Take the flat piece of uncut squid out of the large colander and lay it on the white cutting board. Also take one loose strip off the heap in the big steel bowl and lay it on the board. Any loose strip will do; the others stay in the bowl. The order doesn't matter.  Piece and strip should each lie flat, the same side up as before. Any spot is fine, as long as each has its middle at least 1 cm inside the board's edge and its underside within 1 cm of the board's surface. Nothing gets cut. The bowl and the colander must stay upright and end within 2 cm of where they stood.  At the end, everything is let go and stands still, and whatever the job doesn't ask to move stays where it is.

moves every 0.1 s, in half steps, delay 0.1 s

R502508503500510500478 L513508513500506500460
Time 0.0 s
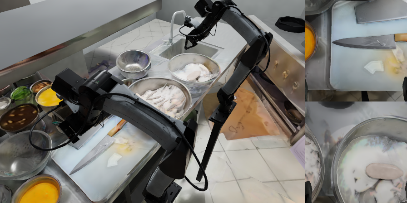C543 R546625491459586530561501579099 L439626351460588528561503579098

R503516505499520498478 L526516526500512500460
R507528510499532498488 L545526542499522498460
R507526514503542501500 L555522550501524502473
R508524516504550502500 L558518553503526505482
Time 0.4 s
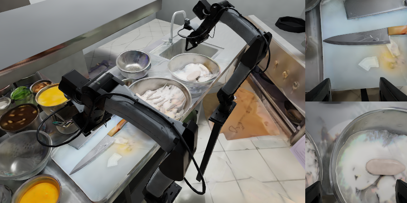C543 R547630492465589529567502574077 L443631356467589530569502573043

R509520521508554504500 L557520554503524505495
R510518522508558504500 L554522553503522505500
R511520524508560504500 L552522554505522504500
R511520524508560504500 L551524555505522504500
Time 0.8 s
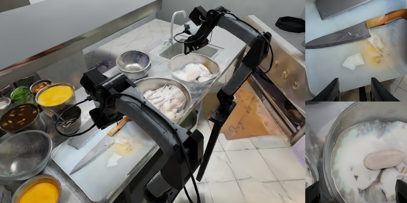C543 R548636493474590535582501557077 L454636366473590534581501559033

R513522523509560503500 L550520554505520504500
R513524523508560502500 L551520555505520504500
R513524523507560503500 L551520555505520504500
R512528526506560501500 L551524555505522504500
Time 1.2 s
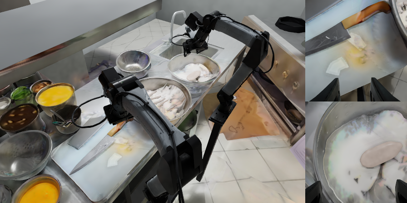C543 R550642494486590542595501531077 L465643376481591538590501543033

R511534524504558499500 L549524556506522501500
R510538522504558499500 L550526558506522501500
R513536520504558499500 L550528561503522501500
R513536520504558499500 L552532564503522501500
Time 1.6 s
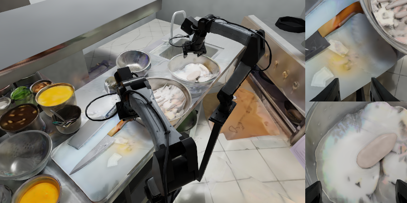C543 R551647496496590543600500509077 L474647383486590541595501530033

R513536520504558499500 L550534565502522499500
R514538517503558498500 L549534564503522501500
R515538516503558498500 L550532565503522501500
R517538515504556495500 L554534565503524501500
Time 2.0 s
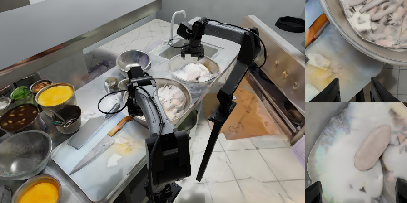C543 R552653499507591541598501483077 L483653393493591541599501515033

R520538513504556495500 L554534565502526499500
R522538512504556495500 L554534565502526499500
R524538511501556494500 L553534563502526499500
R524528508503542493500 L541520547503522501500
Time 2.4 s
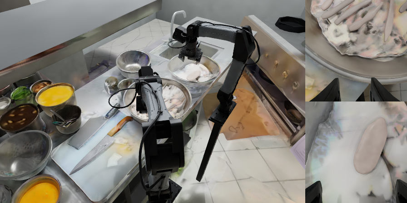C543 R551659501515591537591502459077 L492659402499592540600501502033

R524524508502538492500 L539512544504520499500
R525518510503536493500 L535506542506520498500
R527520508502534492500 L537506542506520498500
R526518507502530492500 L535502542505520497500
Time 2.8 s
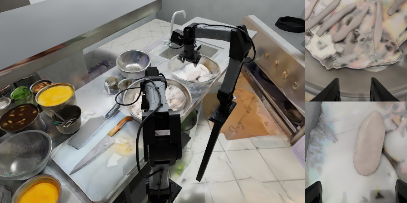C543 R552663502520592534583502445077 L497664407502592539600501493033

R522510505502522492500 L526492533507514496500
R524508503501520490500 L524488532508512497500
R524508503501518490500 L524486530508512497500
R524508503500518488500 L527488530507512496500
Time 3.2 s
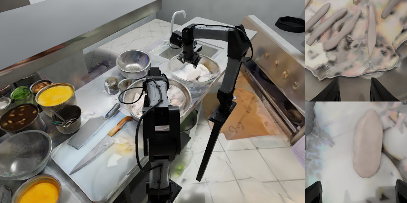C543 R552665502523592532577503436077 L500667410504592538599501487033

R524508503500516488500 L524490530507512496500
R523508502500516488500 L523490528507512496500
R523506502501516490500 L524490530507512496500
R523502502501514490500 L523488528505512497500
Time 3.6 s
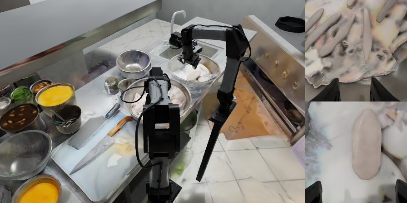C543 R552666503524592530574502433077 L501668411505592538599501485033

R523500502501510490500 L520486523507510496500
R520500501500508488500 L517484518507508496500
R520500501500506488500 L514484515507506496500
R520500501500506488500 L514484515505506497500
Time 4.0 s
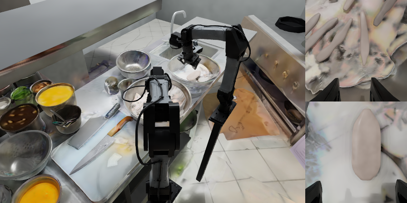C543 R553667503525592530572503430077 L502668413505592538598501483033

R519496500501504490500 L513484513505506497500
R518494498499502491500 L510486512505506497500
R512494497498500494500 L507492507
R508494497 L505498504
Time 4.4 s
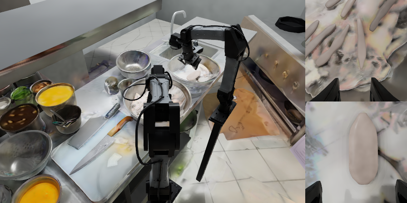C543 R555667503529591529571500429077 L504666414508591540598501480033

R503496498
hold
hold
hold
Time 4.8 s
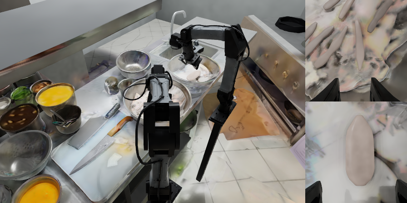C543 R555667503530591529571499429077 L504666414508591540598500480033

hold
R503514505 L503514508
R509530511 L507528517500496500500
R517550515 L511548528
R520570520 L514564532500492500500
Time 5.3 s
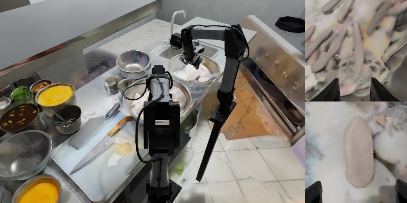C543 R557668503531591528570498428077 L505668416509591540598500479033

R516576525 L512574533498488501500
R511574531506496506500 L508580531498486501500
R505572533507496507500 L503582527497486502500
R504574531507494507500 L497582524498484501500
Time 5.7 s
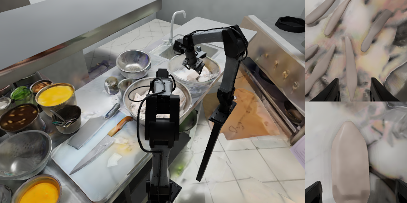C543 R562678505533591525568495427077 L510677423510591540598499478033

R500570526506494506500 L492574513498486504500
R498564518506494506500 L488568503498488504500
R493548514506494506500 L487552494499488506500
R490538511506494506500 L485542488499490506500
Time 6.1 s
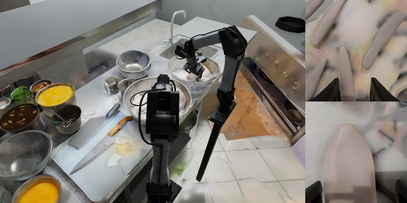C543 R564686508533591527568497427077 L511686426510591541598498480033

R494534502502494503500 L486538485498490504500
R495534496498496504500 L485536481495490503500
R496534491495496503500 L485534481493490504500
R495534489495496503500 L484534479493490504500
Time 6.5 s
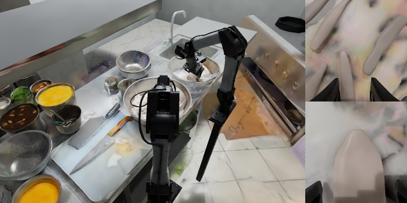C543 R564687510532590531569500427077 L511686427510590543598499481033

R495534489495496503495 L485534477492490505495
R497534488495496503495 L485534477491490504495
R497532488492496503492 L485534474491490504492
R499532484492496503492 L487534473489490505492
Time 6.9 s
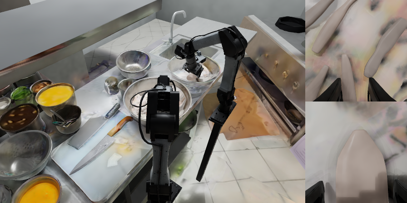C543 R564687510531590532569502427071 L510686428509589545598499481027

R501532483491496501492 L487534473488492503493
R502532482490496499492 L487534470486494504500
R503530479490496499494 L488534467486494504500
R503530479488496500500 L489532469486494504500
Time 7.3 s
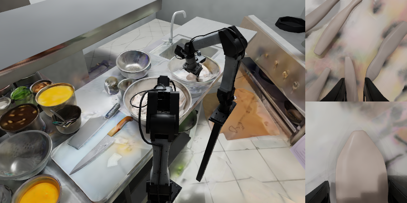C543 R563687511531589533569503427060 L510687428509588546598499482020

R503530479488496500500 L489532469486494504500
R503530479488496500500 L489532469486494504500
R503530479488496500500 L489530469486496504500
R502530477488496500495 L489530469486496504495
R503530479488496500495 L489530469486496504495
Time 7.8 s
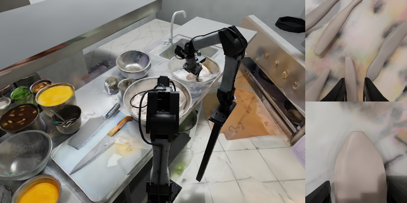C543 R563687511531589533569503428058 L510687429509588546598499483019

R502530477488496500492 L490530466485496503492
R502530477488496500492 L490532466483496504493
R502530477487496502492 L489532464483496504494
R502530477487496502492 L490532463483496504495
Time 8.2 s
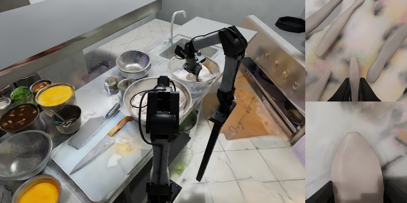C543 R563687511531589534569504428052 L510687429509588547599500483011

R502530477487496502495 L490532463483496504495
R502530477487498502506 L491530468483496504495
R502514477487498502500 L491512468483496504506
R501496476487496502500 L490494466483496504500
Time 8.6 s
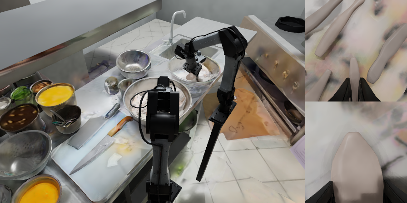C543 R563687511531589534569504428052 L510687429509588547599500483010

R502462477487496502500 L490462463483496504500
R502430477487498502500 L489430462483496504500
R499396484491498501500 L489400457488496503500
R498374489 L490370463
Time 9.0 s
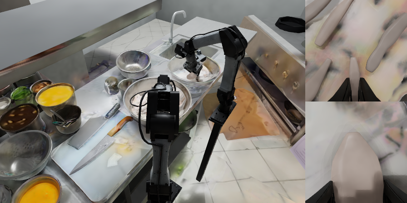C543 R563683510532590529569499428052 L510686425508592540599499483011

R503382486 L492358477506498501500
R508396480 L492364484510498501500
R509432477 L491404487507498500500
R508458480 L492436488
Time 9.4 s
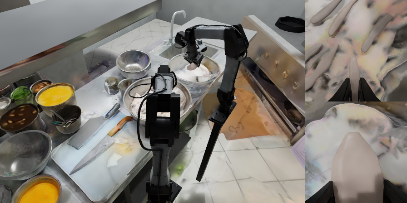C543 R562668511532590530569500428052 L509671422507592538599499483011

R505474482 L493452493506498501500
R501476487499498506500 L494452502510498501500
R497476492503498508500 L494450509513498501500
R497476495503498508500 L495448511514498500500
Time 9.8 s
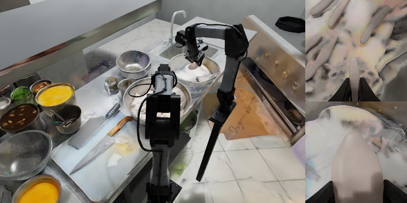C543 R564667509534590527569496428052 L509671420507594535599499484011

R495478496503498508500 L495452511514498500500
R496484498503498505500 L497462507510498501500
R497494499 L498480504
hold
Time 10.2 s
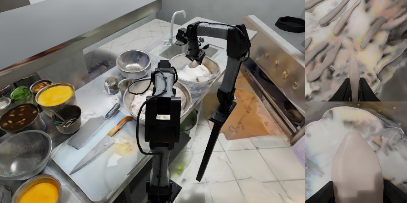C543 R564664509531591529570499428052 L509664421507591541599500484011

L499508498
L499508498
L500508500
L500508500
L500508500
L500508500
L500508500
L500508500
L500508500
L500508500
L500508500
L500506500
L500506500
L500506500
L500506500
R490500488500490500500 L490506488500498500500
R480498473500480500500 L476504475
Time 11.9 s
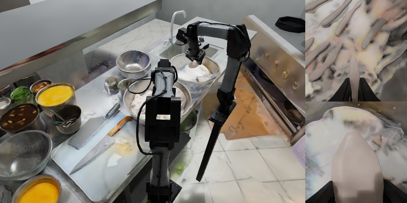C543 R563663509530591529570499429052 L509664421506591540599500484011

R466496453500466500500 L459498455500494500500
R455490439501454502500 L446478447507492500500
R449488433502450503500 L443462442512492500500
R447490434502448503500 L443460439513496501500
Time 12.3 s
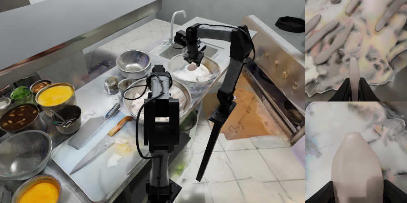C543 R559663501526591533581498442052 L502668414503593536600500491011

R447494434499450503500 L448468439510498501500
R446496435499450503500 L450478435507500500500
R446498435499450503500 L455482431505502497500
R446498433499448503500 L457482430505502497500
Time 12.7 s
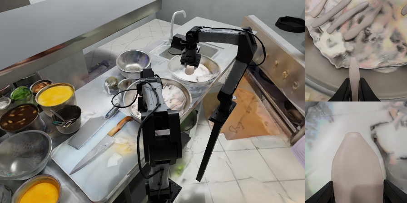C543 R550661490516591539594498466052 L491665405499592539600502499011

R446498433501448504500 L458482429505502497500
R443500432501448504500 L461484430503504498500
R443500432501450504500 L463486429502504496500
R443502432499450506500 L464490428502506496500
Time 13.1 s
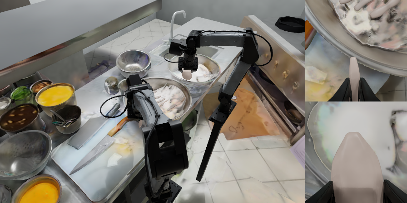C543 R543661479505591542600497494052 L480664395496592540600502505011

R443502432499450506500 L466496429504506495500
R443502432499450506500 L467500428504506495500
R441500429499448506500 L469506432504508495500
R439500430499448506500 L472508435505508497500
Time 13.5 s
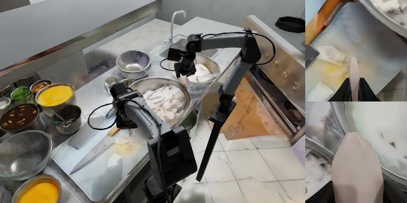C543 R535661468495591541598496521052 L470665383494592539599501512011

R438500428499448506500 L474514438505508497500
R436500427499448506500 L473516441506508498500
R432500425496448505500 L474520445508508497500
R427500426496446505500 L473520448509508499500
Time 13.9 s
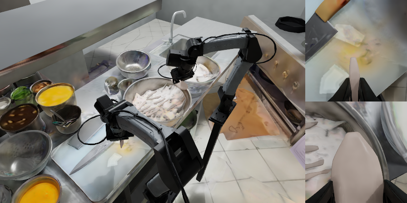C543 R529661457484591538589496546052 L461669372493593537598500518011

R422496425497446507500 L469520453510510501500
R420492421497446509500 L467520457511510502500
R418492420497444509500 L463522462512510504500
R420492418497444509500 L461528463512508504500
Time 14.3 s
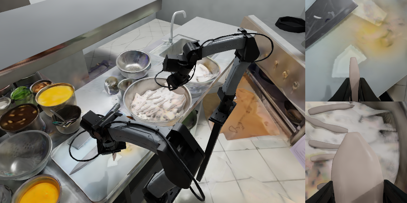C543 R521662446476592532573495568052 L454674361493593536597499523011

R419492417496444508500 L460532464511510502500
R420490414494444509500 L458532465511510502500
R418490412494444509500 L457534468512512504500
R420492411494442509500 L460540471512514504500
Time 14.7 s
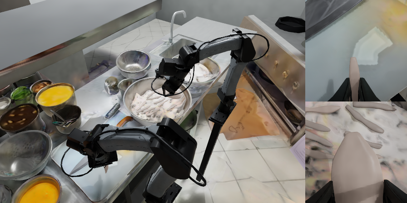C543 R512663434469592523550495587052 L445681351492593535596498527011

R422492410493442512500 L466548477513516506500
R421492409494442513500 L469556482513516506500
R420490407494442516500 L482552495512516507500
R417488404493440519500 L487546506512514507500
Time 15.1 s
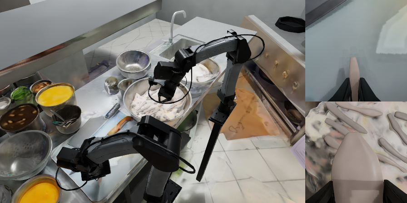C543 R504663424464592514525495597052 L440692345493593536597497526011

R417486404493440519500 L493528514513514508500
R418486401492440520500 L495518515512510507500
R417484399492440520500 L500510514511508505500
R419486398489440519500 L500508514511508505500
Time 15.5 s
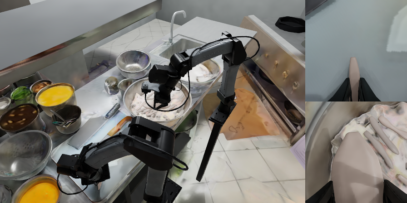C543 R497664414460591504501496600052 L440695345493593537597498523011

R420484397489440519500 L500508514509508503522
R420484397487438520500 L500508514509508503522
R421484394486438519500 L496508512509508506514
R422484393486438519500 L485510510505506511500
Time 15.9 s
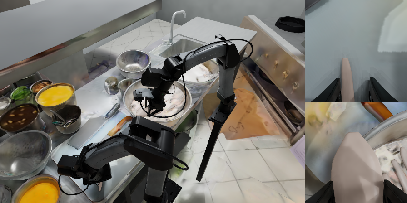C543 R489664404457590491475497597052 L442695345496592539597494523030

R426486391487436516500 L485510510505508511500
R430490390489436512500 L485510510505508511500
R435500394489442509500 L484496508505506511500
R446516399492448505500 L485482510505506511500
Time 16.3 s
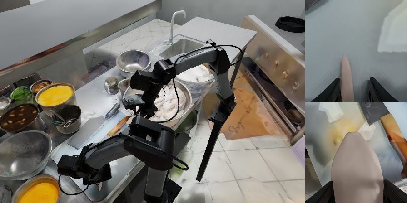C543 R477663392457587477450498587052 L442695345496592539597494523031

R463540412494462499500 L482454509505506511500
R469556420495474496500 L481428508505506511500
R479566435497484492500 L476400499505506511500
R482568447497490492500 L485388491504508507500
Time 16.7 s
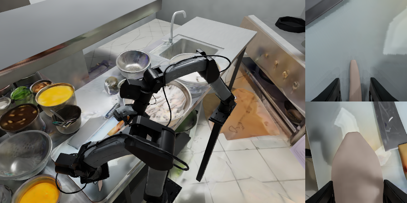C543 R470669382461588471437498578052 L438691346493592540597497523031

R485554459498492494500 L500406486504506502500
R485556467498494494500 L507414478503508498500
R484562468499494496500 L510414475504508495500
R487554470498494497500 L506424480505508497500
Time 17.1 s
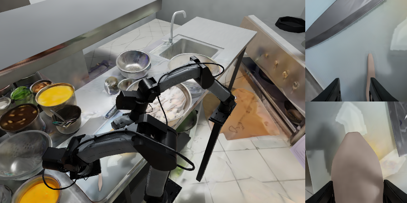C543 R469678379466590472436499576052 L433678342489591539597501523031

R487566470499496496500 L506434484505508497500
R485572469501496497500 L514450488506510491500
R483572470 L516462495506510491500
R481568472 L516472502507508493500
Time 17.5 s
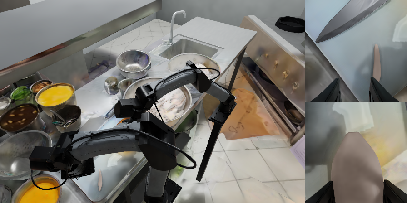C543 R469689378473593475435501576052 L430668338488592538597503524031

R480548473496496508500 L523484509507508493500
R481540474496496508500 L521486510507508493500
R485534477494496506500 L517484511507508496500
R487532477496496505500 L514484510508506497500
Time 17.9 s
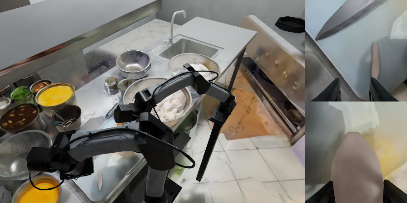C543 R468692377472592474435501576052 L431668337491592538598500522031

R488530479496498505525 L509486511509506499500
R488528479496498505525 L507490510507504500500
R491528479497498502515 L504492507
R492526481 L501494504
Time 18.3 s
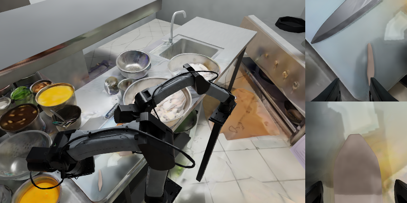C543 R468693377471592474435501576075 L433667338493591541598499520031

R493524483 L498496501
R494516487 L497496499
R496498493497500502500
R497488495495500503500
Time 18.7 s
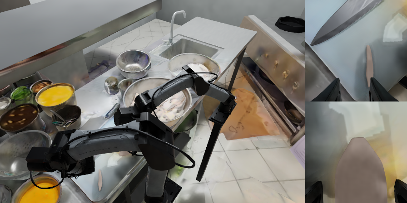C543 R467695375471592474434500575075 L433666339493590542598499519031

R501466497496500505500
R506446501495498503500
R512418507493498504500
R517398511492500505500
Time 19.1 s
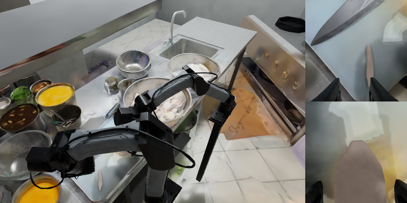C543 R467695375470592474434500575075 L433666339493590542598499519031

R517392511492500505500
R519382514493500507500
R522390515492500505500
R523400516493500504500
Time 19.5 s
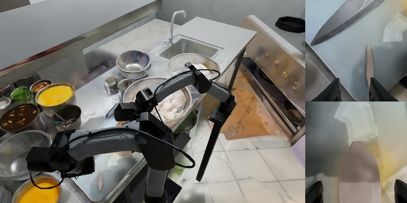C543 R467687375467590472434499575075 L433666339493590542598499519031

R521410517492498503500
R521420517494498502500
R522426515494498502500
R522426515494498502500
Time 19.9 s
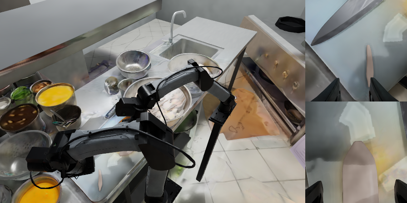C543 R468683376467590472434499575075 L433666339493590542598499520031

R520422516494498502500
R520418516492498503500
R519418514492500503500
R514420515492500505500
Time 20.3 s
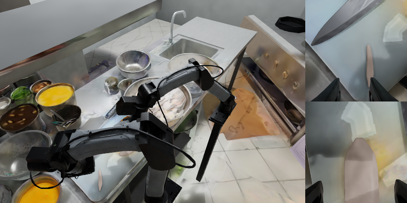C543 R470682376468590472434499575075 L433666339492590542598499520031

R513424513492500505500
R512428514493500504500
R512434514493500504500
R512438514492500503500
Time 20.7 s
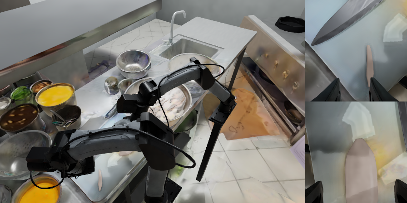C543 R470679376467590471434499575075 L433666339492590542598499520031

R508442512493500504500
R505456508
R503480505
hold
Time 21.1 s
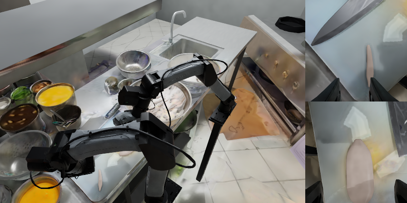C543 R471671378465588469434500575075 L433666339492590542598499520031

R502510499
R499510498
R497508499
R497508499
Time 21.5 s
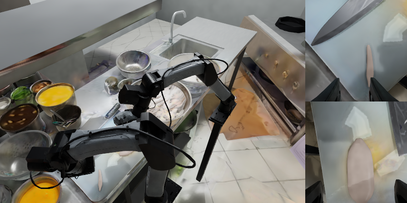C543 R472671378465588468434501575075 L433666339492590542598499520031

R497508499
R497508499
R497508499
R497508499
R497508499
R497506499
R497506499
R497506499
R499506498
R497506499
R499506498
R499506498
R499504498
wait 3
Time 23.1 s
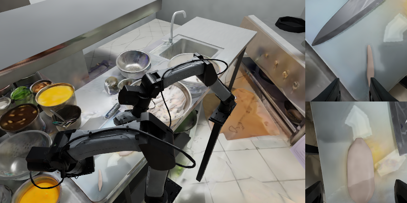C543 R472671378466588469433501575075 L432666339492590542598499520031

hold
hold
hold
hold
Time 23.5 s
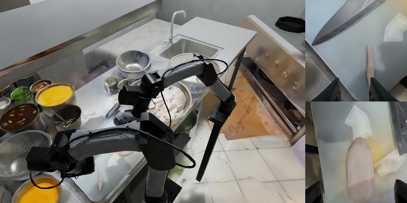C543 R472671378466588469433501575075 L432666339492590542598499520031

hold
hold
hold
hold
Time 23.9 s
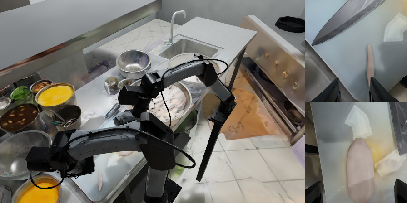C543 R472671378466588469433501575075 L432666339492590542598499520031

hold
hold
hold
hold
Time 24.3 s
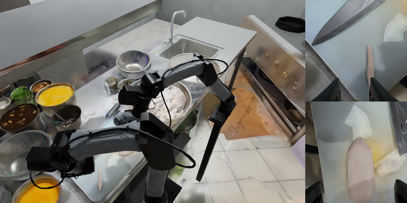C543 R472671378466588469433501575075 L432666339492590542598499520031

done
